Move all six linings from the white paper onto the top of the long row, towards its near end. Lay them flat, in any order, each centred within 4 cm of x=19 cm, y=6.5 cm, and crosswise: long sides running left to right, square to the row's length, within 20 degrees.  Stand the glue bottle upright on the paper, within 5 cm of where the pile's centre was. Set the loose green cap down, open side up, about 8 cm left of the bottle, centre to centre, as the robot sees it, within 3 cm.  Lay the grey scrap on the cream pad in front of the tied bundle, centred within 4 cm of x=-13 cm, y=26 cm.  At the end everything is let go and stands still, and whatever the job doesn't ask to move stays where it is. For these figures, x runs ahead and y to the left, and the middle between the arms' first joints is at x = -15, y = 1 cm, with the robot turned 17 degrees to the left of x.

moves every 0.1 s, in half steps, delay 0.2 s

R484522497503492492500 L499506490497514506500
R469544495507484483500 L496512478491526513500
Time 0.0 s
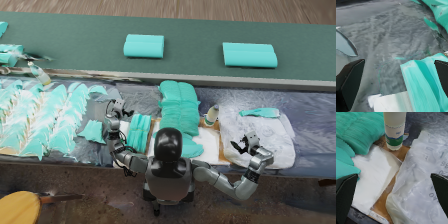C562 R593732332464560571590503544082e580720268 L438756388536561571592491461082e433744320

R457562492506476479500 L493518470489530515500
R455568492504474478500e477524468 L495518470491530513500
R459570490502476480500e475518468 L495518470493528511500
R459572488502478482500 L491518467495526510493
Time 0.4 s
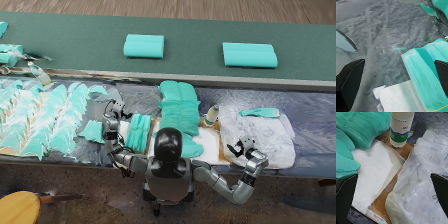C562 R589740330463561570586495550082e578724264 L436759385540567563586496450082e430742318

R461572487502478482500 L486520461495526510493
R461576485500478482500 L484518461497526510500
R459576488498478482500 L476516460499526510494
R459576490497478484500 L472520456499524510495
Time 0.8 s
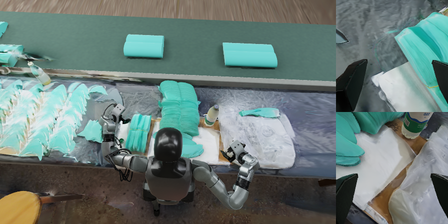C562 R583755327462565566578484561082e573729259 L434764377545573551576498435076e427740312

R457576490495478484500 L470520457499524512500
R453574496492476483500 L466522453499526512493e485480465
R448572499488474483500 L461524447499528514493e485476465
R450562503488476483500 L469522451499526508500
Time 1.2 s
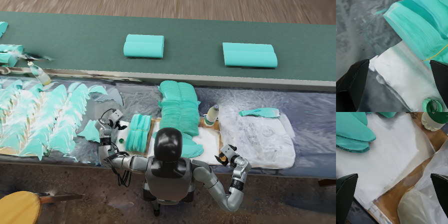C562 R577766326461570561570479568082e571732257 L430769370547578542567500425070e426740307

R448552507486476483500 L481524447499528508492
R447544513482474482500 L483524441497530512492
R457532510485480485500 L486520453497524510500
R457522510483482486500 L506514457497524510494e492474475
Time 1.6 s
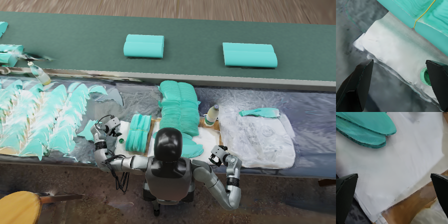C562 R570776327462578549557478579082e572734260 L425774360548582531553501415060e424737302

R457516510482482484500 L520512458493524511495e490464473
R463510509485482485500 L531508465495524509500
R464508505481484486500 L533506483495522507500
R466504507480482484500 L525508486491520509500
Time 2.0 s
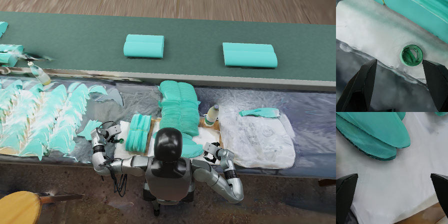C562 R563780330465586537544481587082e578732268 L425778350544588519539500408053e423734297

R470502501483484486500e526476564 L517510488491516509500
R473504492481486488500e519474558 L507508491494508505500e497476508
R473502494481486490500 L502502496e497476506
R476500496483486489500
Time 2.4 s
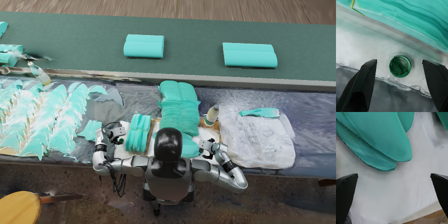C562 R559779333472592526533484593082e583730279 L430780348542590510528497404053e422732297

R483506487483490493500
R487506485481488490500
R487504489481484488500
R487502491480482484500
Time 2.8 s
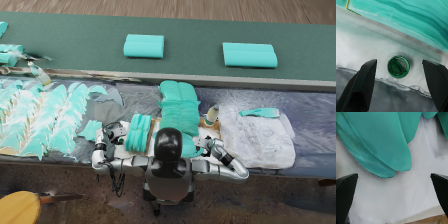C562 R555778335477596516524489597082e585727290 L430780348542590509527497404053e422729298

R492510483476480482500 Le499484506
R499512484476478476500 Le499482506
R505514484482486484500
R507512485489496491500
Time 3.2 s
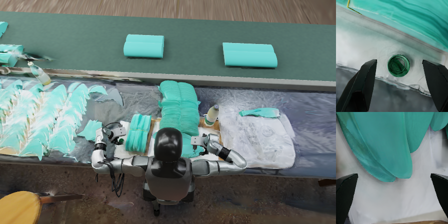C562 R552778336485599504510497599082e584726299 L430780348542590509527497404053e422728298

R505506490496500496500
hold
hold
R500498504
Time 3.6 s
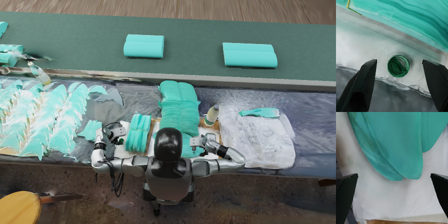C562 R553779334488599499509502600082e584726302 L430780348542590509527497404053e422727298

hold
hold
hold
R498504500
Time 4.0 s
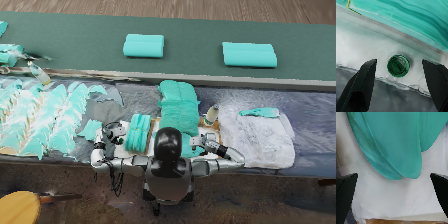C562 R553779334489599500508501600082e584726302 L430780348542590509527497404053e422727298

R496508500
R494508501
R494510501
R494512501
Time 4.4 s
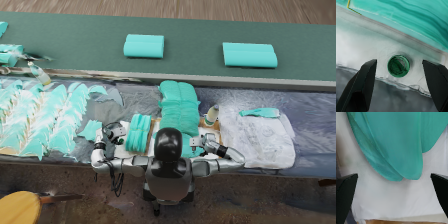C562 R553780334489599499508501600082e584726303 L430780348542590509527497404053e422727298

R494512501
R498512502
R500514502
R500514502
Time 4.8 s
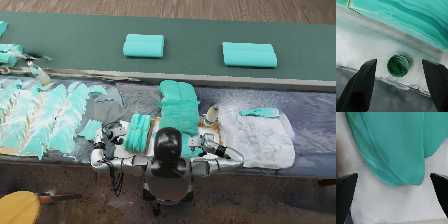C562 R552782334489599499507502600082e583728303 L430780348542590509527497404053e422727298

R498514500
R500514500
R500514500
R500514498
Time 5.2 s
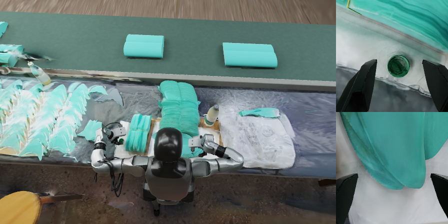C562 R552783334490599500508501600082e583729304 L430780348542590509527497404053e422727298

R498514498
R498512498
R498510500
R500508500
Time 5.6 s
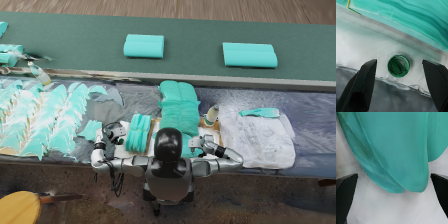C562 R552786334490599500508501600082e583730303 L430780348542590509527497404053e422727298

R500508498
R498508498
R498508498
R498508500
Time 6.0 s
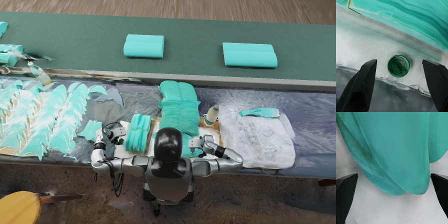C562 R552786334490599499508501600082e583730303 L430780348542590509527497404053e422727298

R500508500
R498508498
R500500500
hold
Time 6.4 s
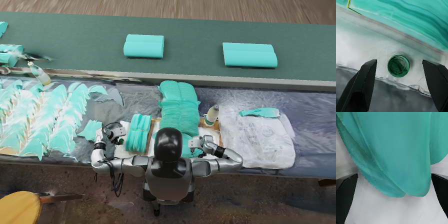C562 R552787334490599499507501600082e583731303 L430780348542590509527497404053e422727298

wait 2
R499502494500500500495
R499502490500500500495
R499500488
R499500486500500500486
R496502482498500500487
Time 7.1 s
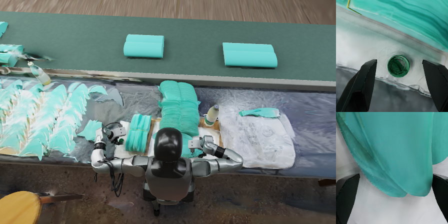C562 R552787333490599500507501600077e583731303 L430780348542590509527497404053e422727298

R497502486498500500493
R499502490498500500460
R499502492498500500460
R499502492498500500460
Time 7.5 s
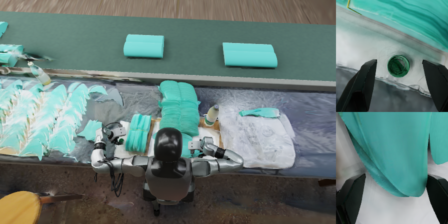C562 R552787332490599501507500600057e583730302 L430780348542590509527497404053e422727298

R497502492498500500460
R499502492498500500460
R499502494498500500460
R500502496
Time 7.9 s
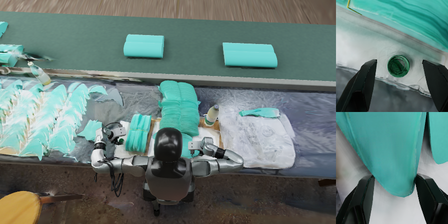C562 R552787332490600501508500600043e583730302 L430780348542590509527497404053e422727298

R500502496
R500502496
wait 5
R499492490 L492510499500500496500
R499484484 L486522495501500492500
R499472494 L488532495501500494500
R499462516502502500490 L493540491
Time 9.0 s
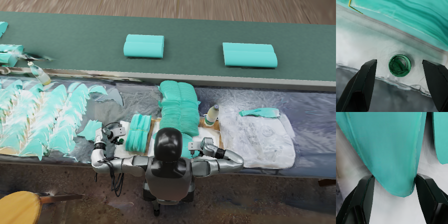C562 R552786330490600500507501600043e583730302 L429780348544589511528498404053e422728298

R499452538 L497532494
R501444554504504500490 L497526494
R506442562502506498490 L498520496
R504446566500508498490 L500512498
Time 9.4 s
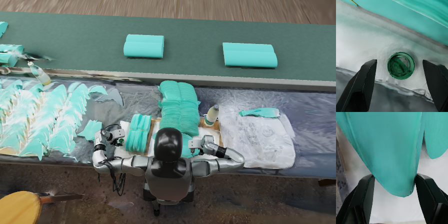C562 R551780333490600499507501600043e583727304 L429786348546588511528497404053e422732299

R500452568500506498490 L500508498
R498458566498506498490e482468548 L498508496
R499464572500506498490e476468550 L498506496498500500466
R497474575498508498490 L498506496496500500466e498492504
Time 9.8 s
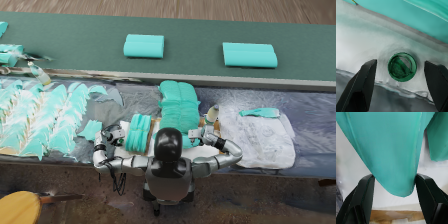C562 R551769346492600501509500600043e580723313 L429787348546588511527498404053e423733299

R497482575498508498490 L499506492496500500480e498490504
R499490582500508498490 L499508492496498500489
R504496590504508496490 L502504496498498500489
R504500592506506497490e456488548 L502504496498500500489
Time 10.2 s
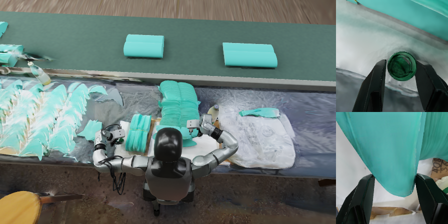C562 R549767356492600498511503599043e575720322 L428787348545588511526498404031e423732300

R506512590506508495490e454488544 L502504498
R505526582504508498490 L502502498
R505526560504506500490 L501504494
R510516539506506499490 L493476493
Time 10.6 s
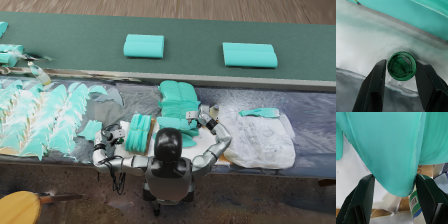C562 R549770370495600497514503599043e568720330 L428787348545589511526499404031e422731300

R507512528508506499490 L486446495
R502512520508502499490 L488432503
R499502516508502499490e494486505 L503418512510502495490
R499492516508502499490e496480504 L509412505510502495490
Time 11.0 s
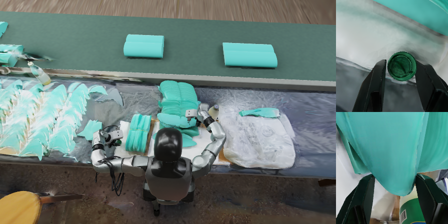C562 R550776375495600496516505599043e563723333 L425782345543590507529494404031e422727298

R499492510 L513410509512502497490e500466476
R499490510 L540426522514502497490
R499490510 L566446524512504497490
R499490510 L578462521510504497490
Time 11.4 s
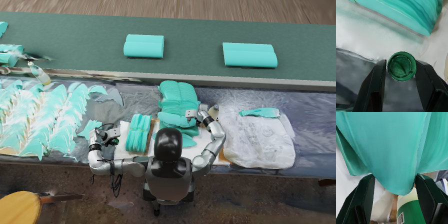C562 R550776375496600498516503599042e563722333 L426771343544590507529493405031e422721295

R499490510 L562474515508502499490
R499490508 L551486509
R499492506e496484502 L545492508
R498496504e496484502 L541494504
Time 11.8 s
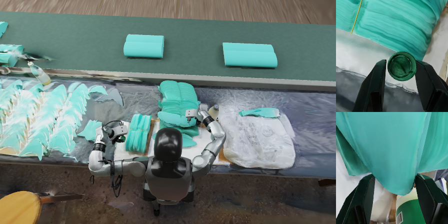C562 R550776376496600499516502599042e563721333 L436767345544589508527495404031e422720294

L533494505
R500504498 L527496506
L523496506
L520496504
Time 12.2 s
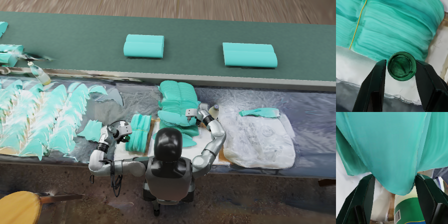C562 R550775377496600500517501599042e563719334 L442767345545589509528496404031e422719294

L518496504
L518494504
L516494505
L514494505
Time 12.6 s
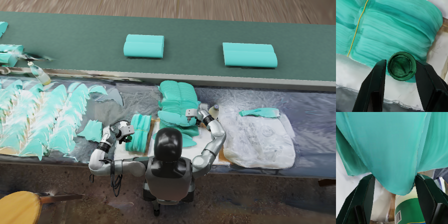C562 R550775377496600500517501598042e563719334 L445767345544589509528496404031e422719294

L511494507
L507494507
L505494506
L505494506
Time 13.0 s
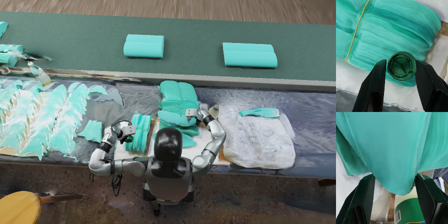C562 R550775377496600500517501599042e563719334 L447767345544589509528496404031e422719295

L505494506
L505494506
L502494504
L502496502
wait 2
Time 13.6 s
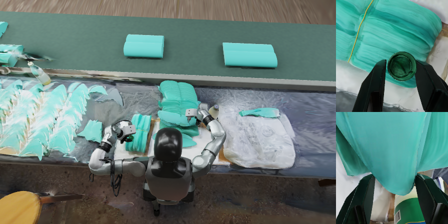C562 R550775377496600500517501599042e563719334 L447766346545589510528497404031e422719295

hold
hold
R500500500498500500516 L508498497507504487490
R500500500500500500516 L518496494516510474490
R500480498504504500513 L525492490519516466490
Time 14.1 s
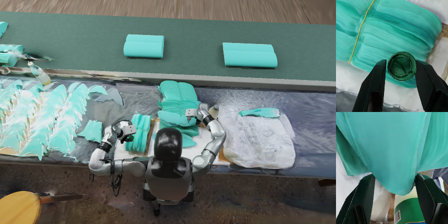C562 R550775377496600500517501599043e563719333 L448766346547588511527498404031e422720294

R500462498508508501500 L527490488517520466490
R499460490516520505500 L531488483515526467490
R497468484523528508500 L532488481513528469490
R493476472527532512500 L540494480512532473490
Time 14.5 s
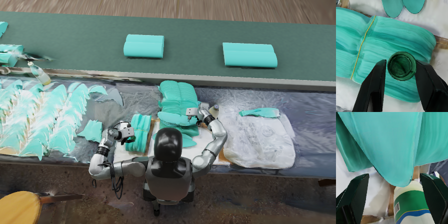C562 R551770377496600506522495597057e566717331 L452764344565575516516506402031e422724290

R493480466528532516500 L547498482510536477490
R495480462528530520500 L558508481508540481490
R495476464528528524500 L566518480505542488490
R495476470528524526500 L574526477501540494490
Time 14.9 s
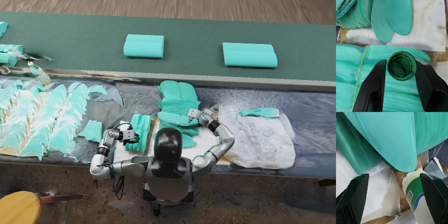C562 R552767371492597523543483588057e573717324 L460762343577563506496515401031e422726293

R496474478526520526500 L576532475498536500490
R497474486524514520500 L566534470494528505490
R501476490522512520500e524498450 L563538466491524511490
R505480490522512520500e523492444 L565540466489522515490
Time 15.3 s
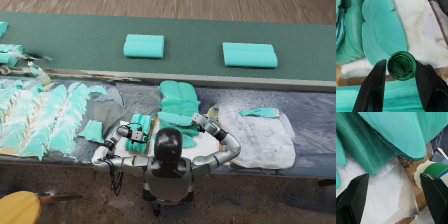C562 R553766365483591537558479579057e580721314 L474764342579561492474521406031e422727302

R505482490522512522500 L573538467492524519490
R496484496516506517500 L543534470491516517490
R500480500518506518506 L541534468492514521490
R508484497518510520506 L551532469494514523490
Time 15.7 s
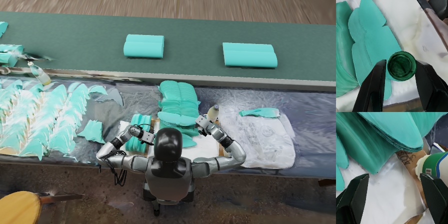C562 R555765362478586546566478572057e583720305 L486767340574565482462519410031e425733309

R513484493520512522500 L570530470498518526490
R501474508520506516500 L538530474496510522490
R505470514524506520500 L532536473495508529490
R517478509524508524500 L542538472497510534490
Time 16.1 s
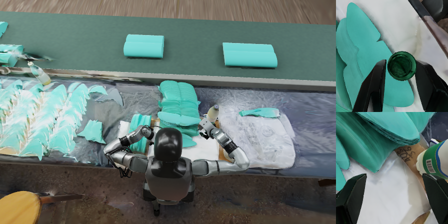C562 R558765359473579555574481565062e585718295 L499771335564572475451514414031e432741320

R520482504522508522500 L544532476501510530490
R528466522532508521508 L520550480500504540490
R540472518532510525508 L513560485500500544490
R556486517531512529509 L507560491501500534490
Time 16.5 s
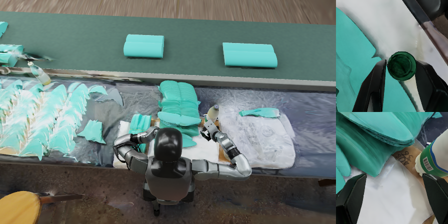C562 R560764359465569563579486559064e585720289 L506774332552580471445506417031e441745329

R562488520531512529505 L492562499500498522490
R560496521526510526508 L490540503503498510490
R550504518520506522506 L498518502
R541508514516504517500 L500504502
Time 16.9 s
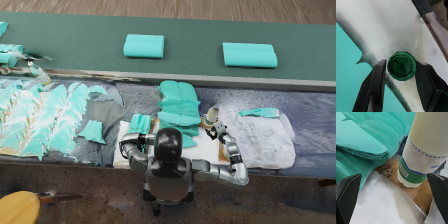C562 R568761363460548578587492550075e584729283 L508783330538588470444496417031e449746334

R531510505509504511500
R520512504507502507500
R511508509507500505500
R509508511507500505500
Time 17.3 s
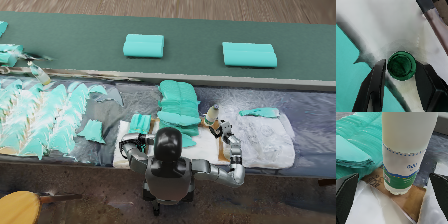C562 R575762366458534584589497546080e582736284 L508785330537588471444496417031e449747334

R509510505505502506500
R508510503504502504500
R506508503504500504500
R507508505504500504500
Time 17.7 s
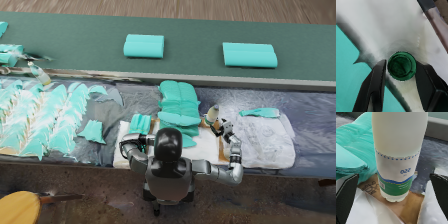C562 R576762369457528586589499545080e581740286 L508785330537588471444496417031e449747334

R506508503502500504500
R504508500
R502508496
R499506492
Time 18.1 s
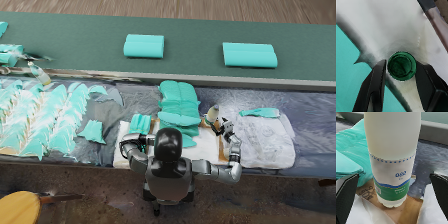C562 R577762371456523587589500545080e580742288 L508785330537589471444497417031e449747334

R499506492
R499504494
R499504494
R499504494
R500502496
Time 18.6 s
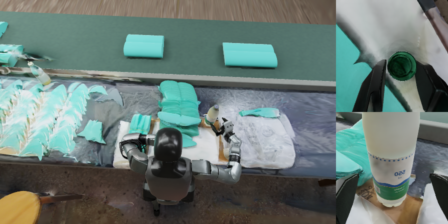C562 R577763371456524587589501545080e580742288 L508785330537589471444497417031e449747334

hold
hold
hold
R493498513 L500500500500500500515
R486498525 L500500500500500500515
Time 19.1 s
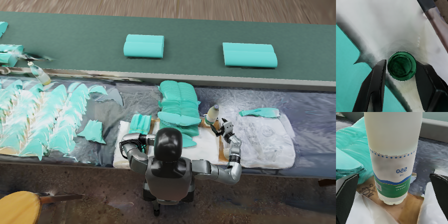C562 R577764371456524587589500545080e580742288 L508785330537589471444497417031e449746334

R477502536 L500476500502502498510
R478508540 L500450500504502496500
R480512540 L499442508513508485500
R480514540 L497450512522512478500
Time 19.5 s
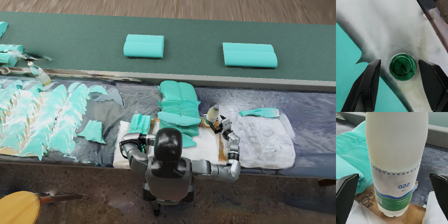C562 R574762376455522587589499546080e580743292 L508783331537589473443499418044e449746334

R483514532 L498456524530518473500
R486512525 L503458530531520469500
R493510515 L502460542533518469500
R497508506 L502460544535520469500
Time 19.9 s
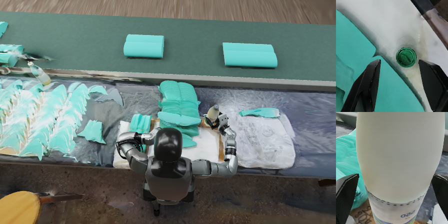C562 R570762382455523586589500546080e579744298 L507774333546587481438516423044e444742333

R498508502498500500460 L501462550536518471495
R498504502500500500460 L499462552536518471495
R498504502500500500460 L497462555536518471500
R498504502500500500460 L495462555536518471500
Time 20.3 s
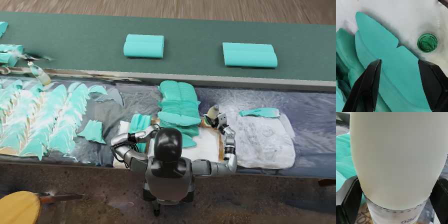C562 R570763383455524586589500546063e578744299 L506767341561579493435545438041e436740327

R498504502498500500460 L495462553536518471500
R498504500498500500460 L495464553536518473500
R499480492498496500490 L495464553536518473495
R500456482498492500490 L493464553534516473495
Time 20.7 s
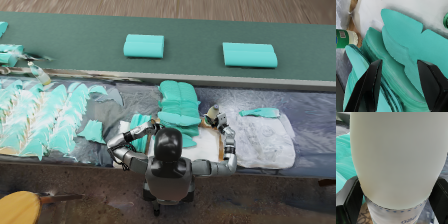C562 R570763384455523586589500546063e578744299 L506762349572569500439565455040e433739325

R500442458500488502490 L492468549532516473500
R497430444506484503490 L492470545528514475500
R492424455514482505490 L493476537522512480500
R488424453516480505490 L493474537522510480500
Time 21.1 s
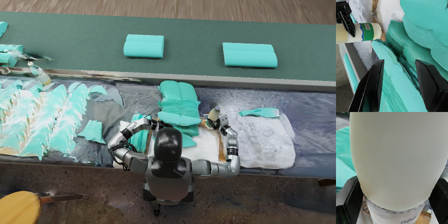C562 R571762376453532582587503549063e581740294 L505756358584554505448583479036e434740325

R487430443516480505490 L493472539524512478500
R487438447516482503490 L493474535520510482500
R477438448518478502490 L491474535520510482500
R471444442518476500490 L489472537522512478500
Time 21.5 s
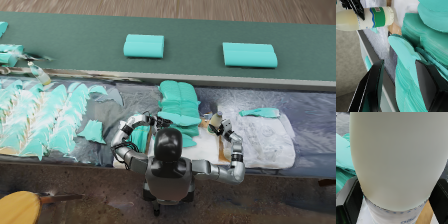C562 R570757365444530577582505557063e582735285 L505753363590543505457590495036e438741329

R473454446514478501490 L491474533518510480500
R465456449516480503490 L488488519509504489500
R457464446516478503490 L489494509
R457472450512480503490 L494492505
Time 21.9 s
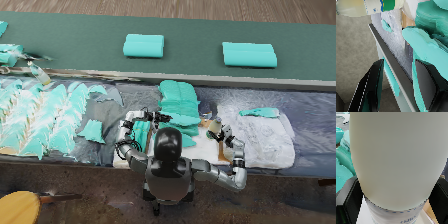C562 R567754356437529572576504565063e582733278 L505750368594534503466594506036e442742332

R452474454514480501490 L496492504
R446482453512480499490 L498492504
R448488457510480499490 L498492504
R444490459510482499490 L498492502e494488501
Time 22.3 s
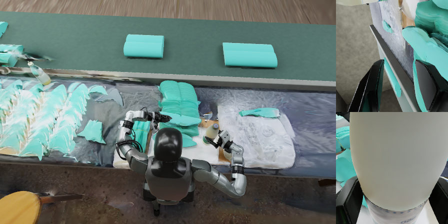C562 R560753346429526566569504573063e580733271 L504750368594534502466594508036e443741333

R440492457510482499490 L498494500e492488501
R444494461508484499490
R438496463508484501490e482510478 L504502498
R432502462506484501490e480512478
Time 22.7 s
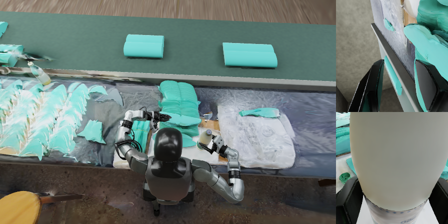C562 R550753339423525558561502579063e577733266 L503749368594533503467594507036e442740333

R438504463504484502490
R439508465502484502490
R441508467504488502490
R441504467504488504490
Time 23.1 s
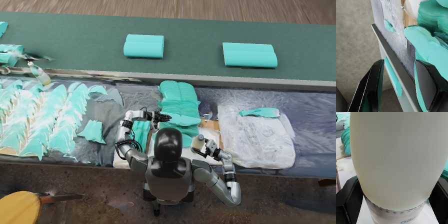C562 R540755333418525552554501584063e574735263 L504749368595532502468594507036e442740333

R454500476504490504490
R462502481504490504490
R466504483502490504490
R470502485503492506490
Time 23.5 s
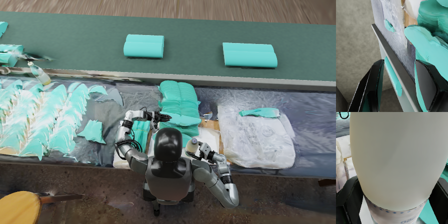C562 R532758329416526547549500587063e572736261 L504749368595532502468594507036e442740333

R473498486505492506490
R477496488505494506490
R481494490505494506490e504494502
R485496491505496506490e504494502
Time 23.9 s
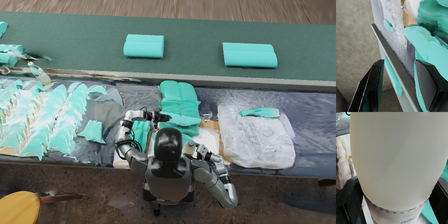C562 R529761327414526544546501589063e572737261 L504749368595533503467594507036e442740333

R487498493505496506490
R492502497503498506490
R492502497503498506490
R495500494 Le494490501
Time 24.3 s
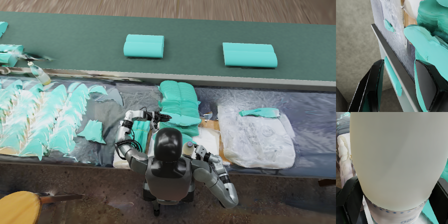C562 R527762327413525543544499590063e572737262 L504749368595533503467594507036e442740333

R495500494 Le494490501
R495498494
R495498494
R495498494
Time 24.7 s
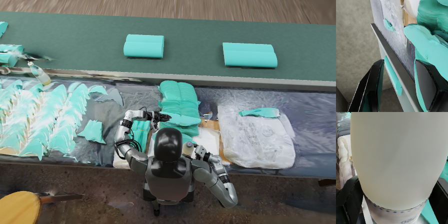C562 R527762327413524543544499590063e572738262 L504749368594533503467594507036e441739333

R495498494
R497500494
R497500494
hold
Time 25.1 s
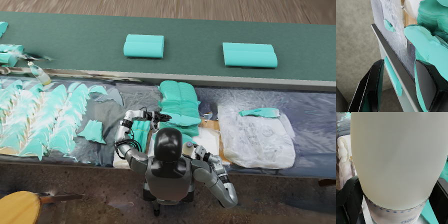C562 R527762327413523543544499590063e572738262 L504749368595532503467594507036e441739333

hold
hold
hold
R500500500500500500520
R500500500500500500520
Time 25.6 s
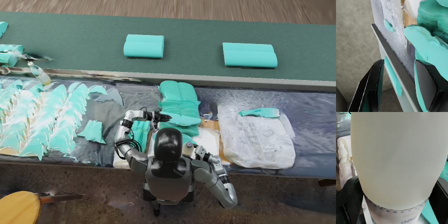C562 R527762327413523544544499590063e572738261 L504749368595533503467594507036e441739333

R500500500500500500516
hold
hold
hold
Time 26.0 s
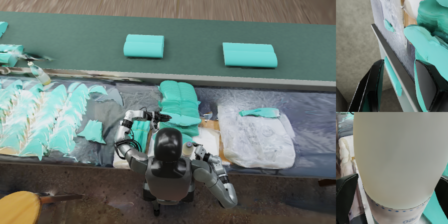C562 R527762326413523543544499590081e571737261 L504749368595533503467594507036e441739333

hold
R525500490
R550500477
R574500477496506500500
R583498482494508499500
R573498489494508497500
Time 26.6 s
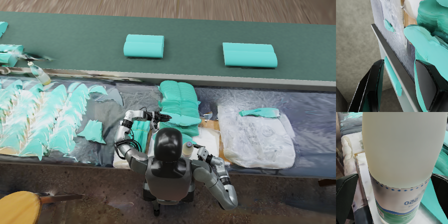C562 R531762323412523542544501590081e571735259 L504749368594533503467594507036e441739333

R568502518490512495500
R564506544485518493500
R565510556481522492500
R564510564481524492500
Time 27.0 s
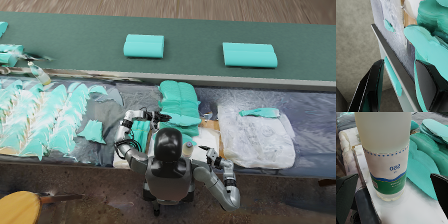C562 R543763323415528545548505588081e572732259 L504749368594533503467594507036e441739333

R560510569481524494500
R561510573483524493500
R543508548488518495500
R541508549488520495500
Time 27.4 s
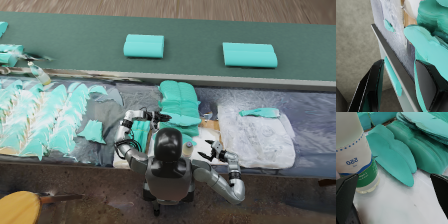C562 R552764333422537550557511581081e578730266 L504749368594533503467594507036e441739333

R543506558485522493500
R551506574483524491500
R538506547488518495500
R539508549487520493500
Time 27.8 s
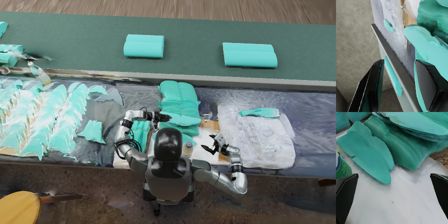C562 R559766343429544555566515574081e581730274 L504749368594533503467594507036e441739333

R540506561487522491500
R545504572485524489500
R545510572481528490500
R545512574479530488500
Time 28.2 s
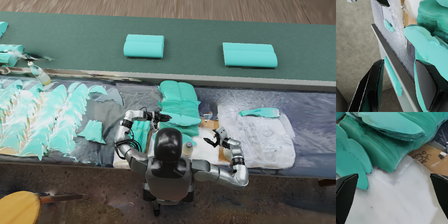C562 R565767354438552559575517564081e584729284 L504749368594533503467594507036e441739333

R540512565481528490500
R540518563481528488500
R536520567481530486500
R533518559483526486500
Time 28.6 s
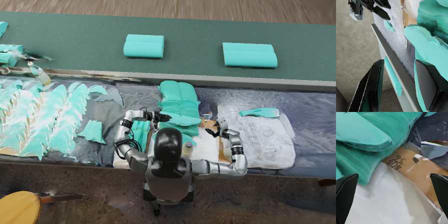C562 R569768367450561561584518551081e584729296 L504749368594533503467594507036e441739333

R531526555480528482500
R530528564480530480500
R525520556484524481500
R526530548484524479500
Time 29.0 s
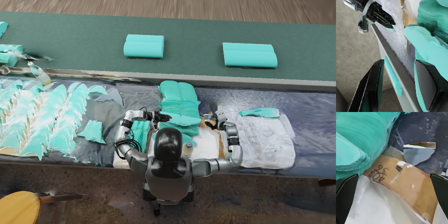C562 R570771379463571560591516538081e581731309 L504749368594533503467594507036e441739333

R522532544486524479500
R514528547488522481500
R519518534492518483500
R520514522495514486500
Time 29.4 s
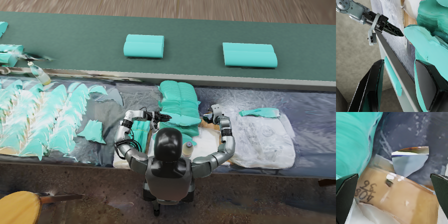C562 R570777386474578556595511528081e575733319 L504749368594533503467594507036e441739333

R518512516497510488500
R514508517499508490500
R512502519503506490500
R510496519503506492500
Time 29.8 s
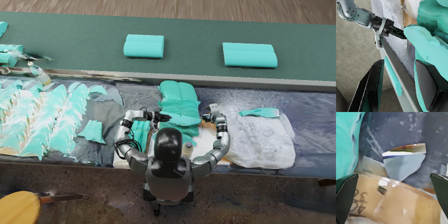C562 R571783388483583553598507521081e570734324 L504749368594533503467594507036e441739333

R508494517503504492500
R508494517503504492500
R508494517503504494500
R508492517503504494500
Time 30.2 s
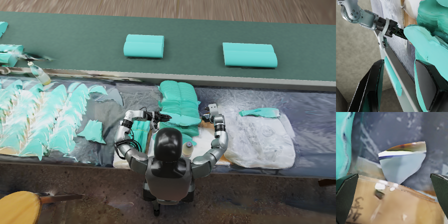C562 R571786389487585552598504518081e568735326 L504749368594533503467594507036e441739333

R509488515503502494500
R507484515506502495500
R505480516506500495500
R503480516506500497500
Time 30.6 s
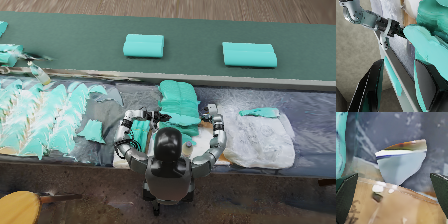C562 R571788389489585551599502517081e567735327 L504749368594533503467594507036e441739333

R505480514
R505480514506500497500
R505486510
R505490506
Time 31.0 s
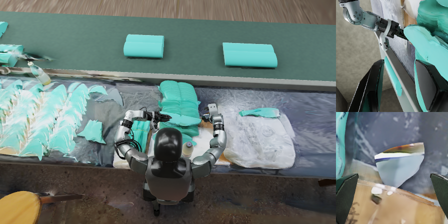C562 R571787390490585552599501517081e567735327 L504749368594533503467594507036e441739333

R503492506
R502494504
hold
hold
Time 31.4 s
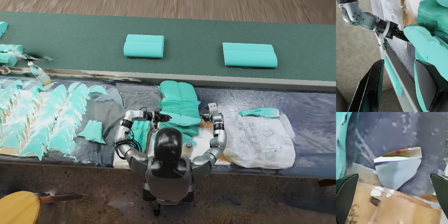C562 R572785391491584553599500517081e567734327 L504749368594533503467594507036e441739333

hold
R504504502500502498494
R506506503500502498494
R504510502
R498514500
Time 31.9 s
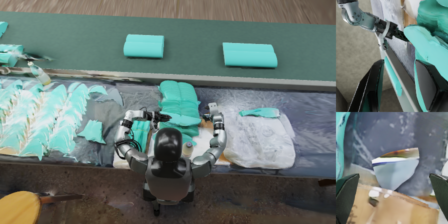C562 R573785391492584554599499516078e567734327 L504749368594533503467594507036e441739333

R494512501
R496518496
R498518496
R496514498
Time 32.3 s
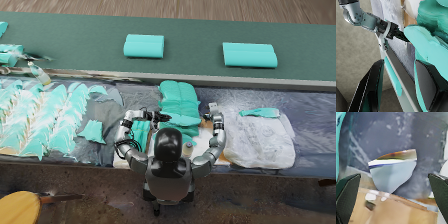C562 R573786392493584554599499515076e566734328 L504749368594533503467594507036e441739333

R498518496
R496518496
R496516496
R498516496
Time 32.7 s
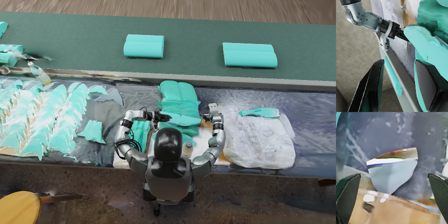C562 R573788392493584554599499515076e565735328 L504749368594533503467594507036e441739333

R497518494
R497518494
R495516494
R496516496
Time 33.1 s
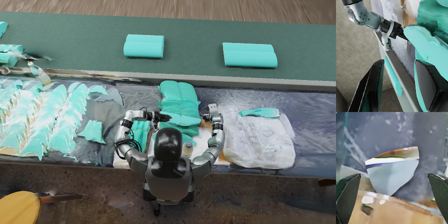C562 R573789392493583555599499515076e565735329 L504749368594533503467594507036e441739333

R496518496
R497518494
R495516494
R495518492
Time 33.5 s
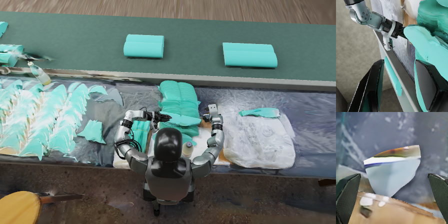C562 R573791392493583555599499515076e564736329 L504749368594533503467594507036e441739333

R500500500500500500500
R500500500
hold
hold
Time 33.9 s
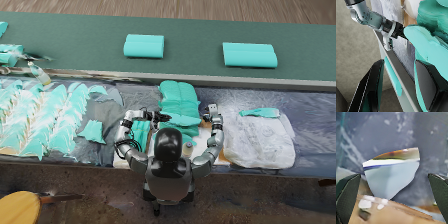C562 R574791393493583556599498515076e564736329 L504749368594533503467594507036e441739333

R496504500
R496504500
R496504500500498500460
R498504498500498500460
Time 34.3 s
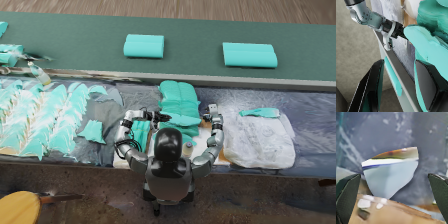C562 R574791393493583556599499515076e563736329 L504749368594533503467594507036e441739333

R498502498500500500460
R498502498500500500460
R500504496500500500460
R502502498500500500460
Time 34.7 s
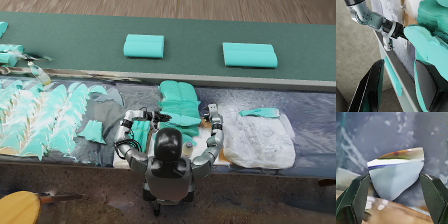C562 R573791393492583556599498516055e563736329 L504749368594533503467594507036e441739333

R502502498
R504502498
R502502498
hold
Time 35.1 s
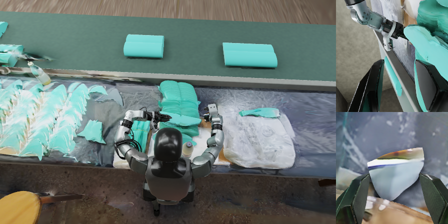C562 R573791393492582556599498517055e563736329 L504749368594533503467594507036e441739333

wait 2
R500498504
R501494508
R499468508500496502490
R493444509504488502490
R470424507508474503490
R448418505513462507490
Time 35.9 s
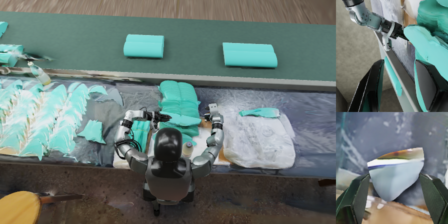C562 R575787393492583555599499516055e565734329 L504749368594533503467594507036e441739333

R431426496513456511490
R421432489513454513490
R418440481513454513490
R418442477515454513490
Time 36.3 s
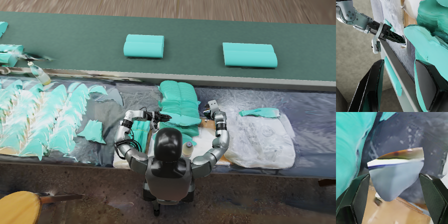C562 R569777392479580557594501534055e570732325 L504749368594533503467594507036e441739333

R417444471515456513490
R417444469517456513490
R440458481513470511490
R442460479515470511490
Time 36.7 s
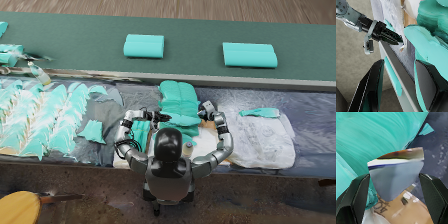C562 R557770387461575553582504557055e574731321 L504749368594533503467594507036e441739333

R439460471515468513490
R448464477513472511490
R446462475515472511490
R441462467515468511490
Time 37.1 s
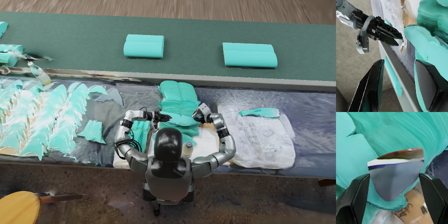C562 R547766381446570547569505572055e577731317 L504749368594533503467594507036e441739333

R447464471513472509490
R449462474513474509490
R453466474513476509490
R455468474513476509490
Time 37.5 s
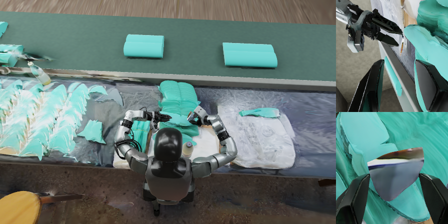C562 R539763376438566542558504581055e578731315 L504749368594533503467594507036e441739333

R464470483511480509490
R471472489511482507490
R475474490509484507490
R477476490509486507490
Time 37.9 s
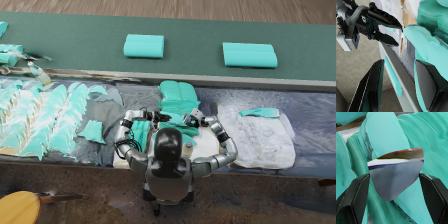C562 R533761372431563536548502588055e579731314 L504749368594533503467594507036e441739333

R481478494509488505490
R484478495509490505490
R486480497509492505490
R486480497508492503490
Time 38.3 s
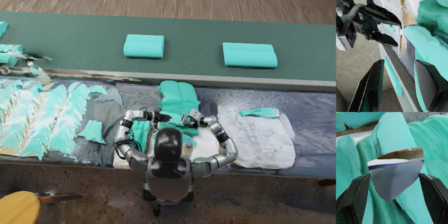C562 R530759370427560532541502591055e579731314 L504749368594533503467594507036e441739333

R486480497506492503490
R486480497506492503490
R490482501506494503490
R492484503506496503490
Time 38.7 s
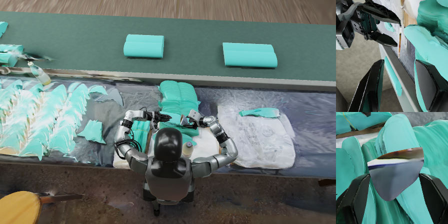C562 R528758369425559530538501593055e579731314 L504749368594533503467594507036e441739333

R494484505506498503490
R494486505506498503490
R494486505506498503490
R494486505506498503490
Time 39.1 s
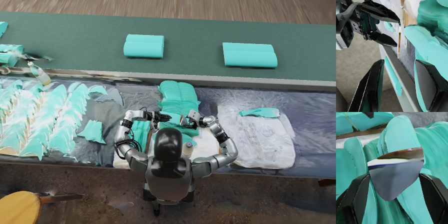C562 R528758368425559529537501593055e579731314 L504749368594533503467594507036e441739333

R496488504
R498492502
R498496500
hold
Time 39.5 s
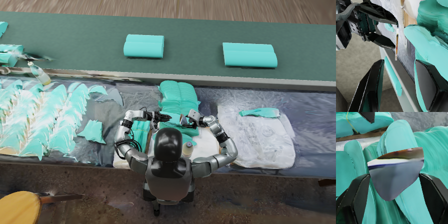C562 R527757369424557530536500593055e579732314 L504749368594533503467594507036e441739333

hold
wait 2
L518502502500500500495
L538506503500500500495
L555512505500500502493
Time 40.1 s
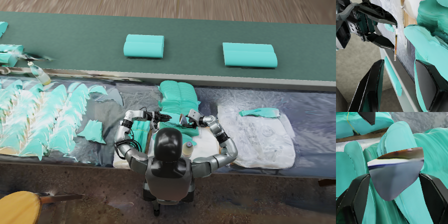C562 R527756369424557530536499593055e579732314 L504749368595532503467594507035e442739333

L559516505500500502495
L559518507502500502494
L559522505
L551522505
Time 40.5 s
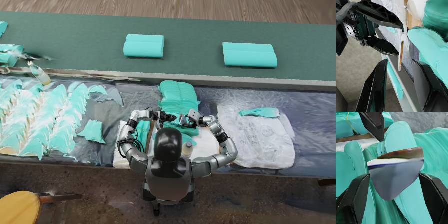C562 R527756369424557530536499593055e579732314 L513750369595532502468595507027e446741335

L543520506
L525512506500498502492
L510506503500498502492
L502502502
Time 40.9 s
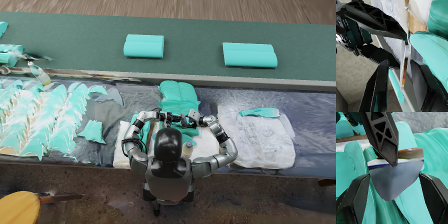C562 R527756369424557530536499593054e579732314 L522753369595532502468594508022e452744337

L504502500
L504502498
L504502498
L502502498500502500483
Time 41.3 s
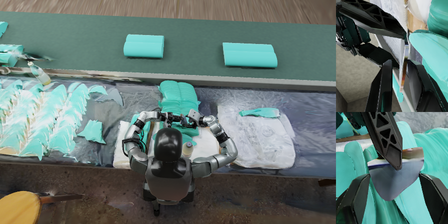C562 R527756369424557530536499593054e579732314 L522754370594533503467594507017e452744337

L502500498500502500483
hold
hold
hold
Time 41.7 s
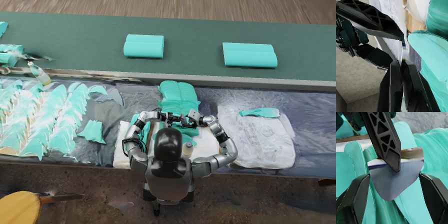C562 R527756369424557530536499593054e579732314 L523754370594533503467594508003e452744337

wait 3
R500500500500500500516
R500500500500500500516
R500500500500500500513
L496506502
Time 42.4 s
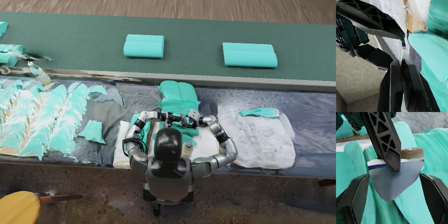C562 R527756369424557530536499593062e579732314 L523754370595532503467594508003e453744337

L496506502
L496506502
L496504502
R523482492 L498504502
R547464482 L498504502
R537466487
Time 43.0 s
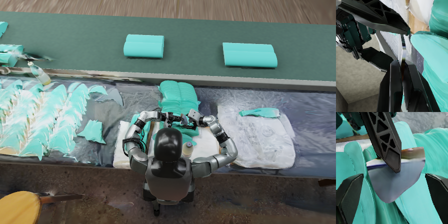C562 R527756369424557530536499593069e579731313 L523753370595532502468594508003e453744337

R539472482 L476496496502500500498
R552480477 L453490492504502498498
R553480481 L457484490504502496498
R541478488 L456486478503504492498
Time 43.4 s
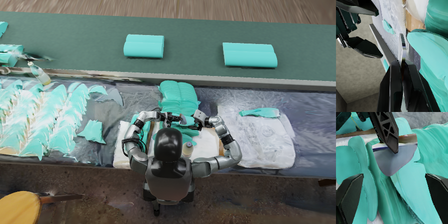C562 R535753365424558529536500593069e582728309 L520755370594534504466594508003e451744337

R539482486 L445498467503504494498
R547488486 L434502460504504496498
R532486493 L461496471504504496498
R514486501 L463500467
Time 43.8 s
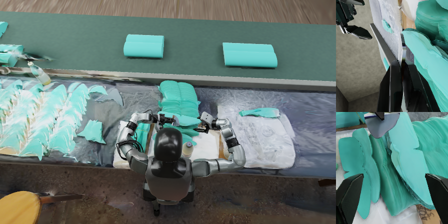C562 R544751362424558529535500593069e584725303 L509755367594533504467594509003e443743332

R504490502 L452506462500500500498
R504494500 L438514453
R504496500 L463500467
R504496502 L463500467502500500498
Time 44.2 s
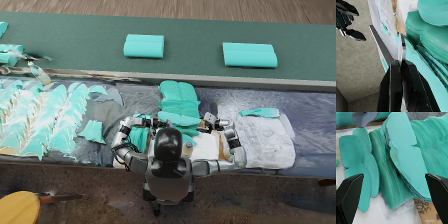C562 R546750361423557530536499593069e584724301 L500757361594533504466594508003e436743325

R502496502 L452506462500498502498
L439512451497498506498
L463502465
L463500467500500504498
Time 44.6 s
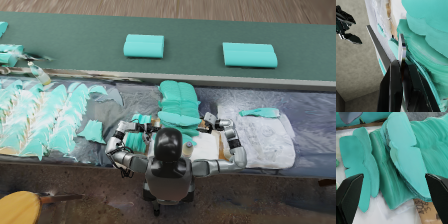C562 R546750361423557530536499593069e584724301 L491760354593535504464593506003e430742317

L454506460498498504498
L439512451497496508498
L461502467
L459498470503498506498
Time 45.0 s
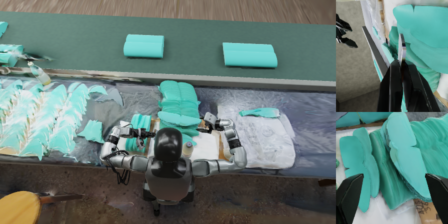C562 R546750361423557530536499593069e584724301 L483762346592539504461592503003e426738309

L450502460499498508498
L437508449495498510498e485460447
L459500470501498508498e489462467
L457502470501498510498
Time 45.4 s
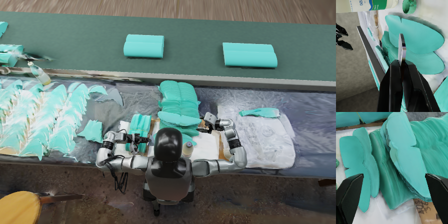C562 R546750361423557530536499593069e584724301 L474763339590542505458591499003e423736301

L451500464501496510498
L436506454495496514498
L453504466497498512498e499482468
L451510466495496514498e499478468
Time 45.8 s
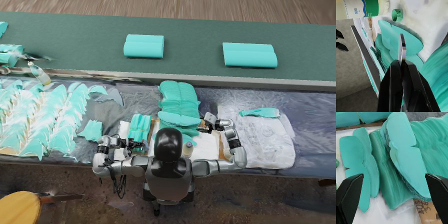C562 R546750361423557530536499593069e584724301 L466764332588547506453588497003e422732294

L444516461494494519498
L434516458494492521498
L451514466493496517498
L455532472494496521498
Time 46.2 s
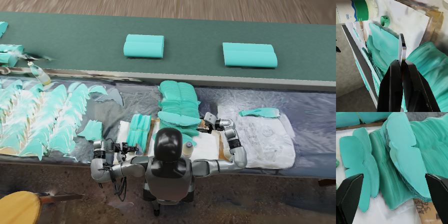C562 R546750361423557530536499593069e584724301 L457765326584554508446584494003e423730287

L458550476494492523498e502474480
L453564470492490525498e502470480
L468568481496492520498
L481570492499494516498
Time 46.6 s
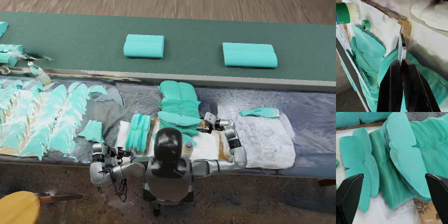C562 R546750361423557530536499593069e584724301 L449772320575566508435575488003e423729283

L489560491497496510498
L493546485492498505498e497490510
L495528484492498503498e497482508
L497514488494496501498
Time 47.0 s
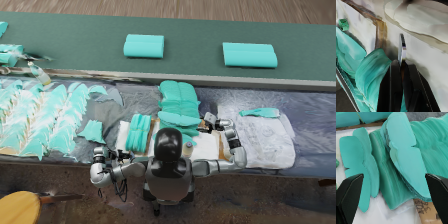C562 R546750361423557530536499593069e584724301 L447781320570571510430571488003e423728282

L499506492
L497506488
L497506488496498500515
L497504488494498501515
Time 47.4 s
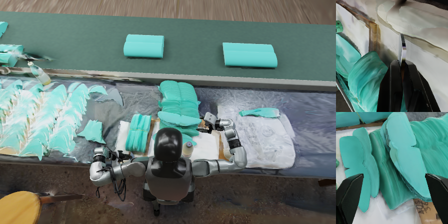C562 R546750361423557530536499593069e584724301 L447782320570571510430571488003e423727284

L497502492496498500510
L497502494
hold
hold
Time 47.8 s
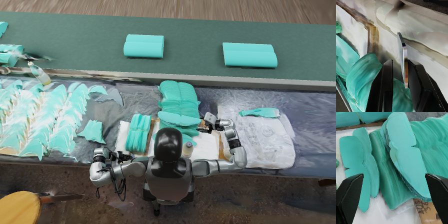C562 R546750361423557530536499593069e584724301 L447783319570571510430570486016e423727283

L484500495
L465500495
L447494493
L441486491e494460525
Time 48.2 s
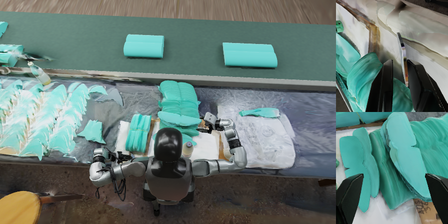C562 R546750361423557530536499593069e584724301 L445783318571570510432571485016e423725284

L457488494e496462524
L470478505
L483466512508500497500
L481464508
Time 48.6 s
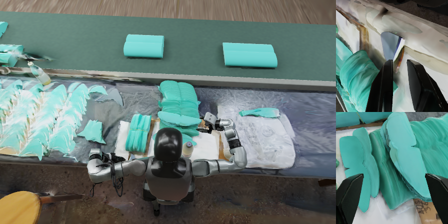C562 R546750361423557530536499593069e584724301 L437781316569572507430570484016e422720287

L485476507e501474510
L488480505e503472512
L495478509
L495478514508498499500
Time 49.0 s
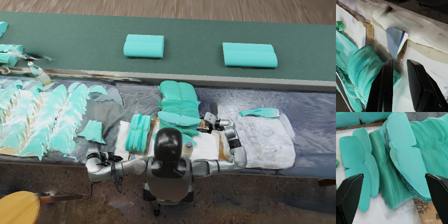C562 R546750361423557530536499593069e584724301 L434776315570571506430570484016e423716287

L497480510
L496484502
L496486500e503478508
L496486500e503476510
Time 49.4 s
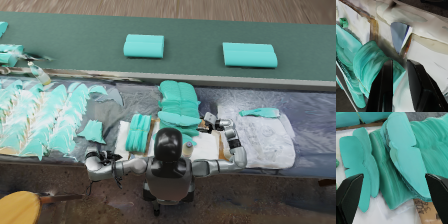C562 R546750361423557530536499593069e584724301 L434773317570571510431571485016e423714288

L499484508
L497488516508500499500
L499494506
hold
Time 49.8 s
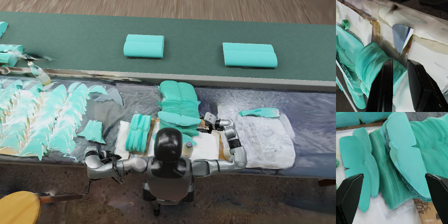C562 R546750361423557530536499593069e584724301 L433771316570571508430570485016e423711289

L496498500
L496500500
L496500500
L496500498
hold
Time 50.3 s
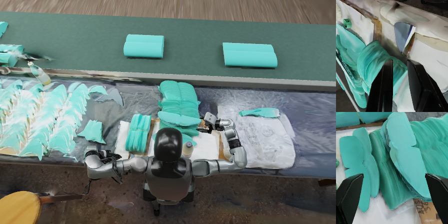C562 R546750361423557530536499593069e584724301 L433771317570571508431571486016e423711289

hold
hold
hold
hold
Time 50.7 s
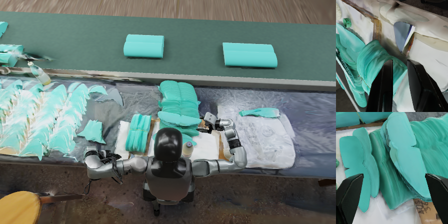C562 R546750361423557530536499593069e584724301 L433770317570571509431571486016e423711289

hold
hold
hold
hold
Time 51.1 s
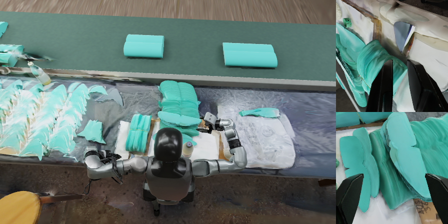C562 R546750361423557530536499593069e584724301 L433770317570571509431571486016e423711289

hold
hold
hold
hold
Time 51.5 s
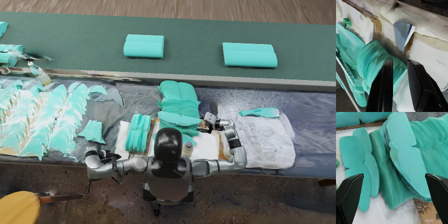C562 R546750361423557530536499593069e584724301 L433770317570571509431571486016e423711289

hold
hold
hold
hold
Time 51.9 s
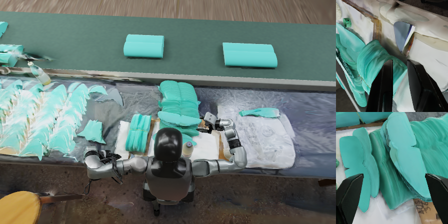C562 R546750361423557530536499593069e584724301 L433770317570571509431571486016e423711289

done
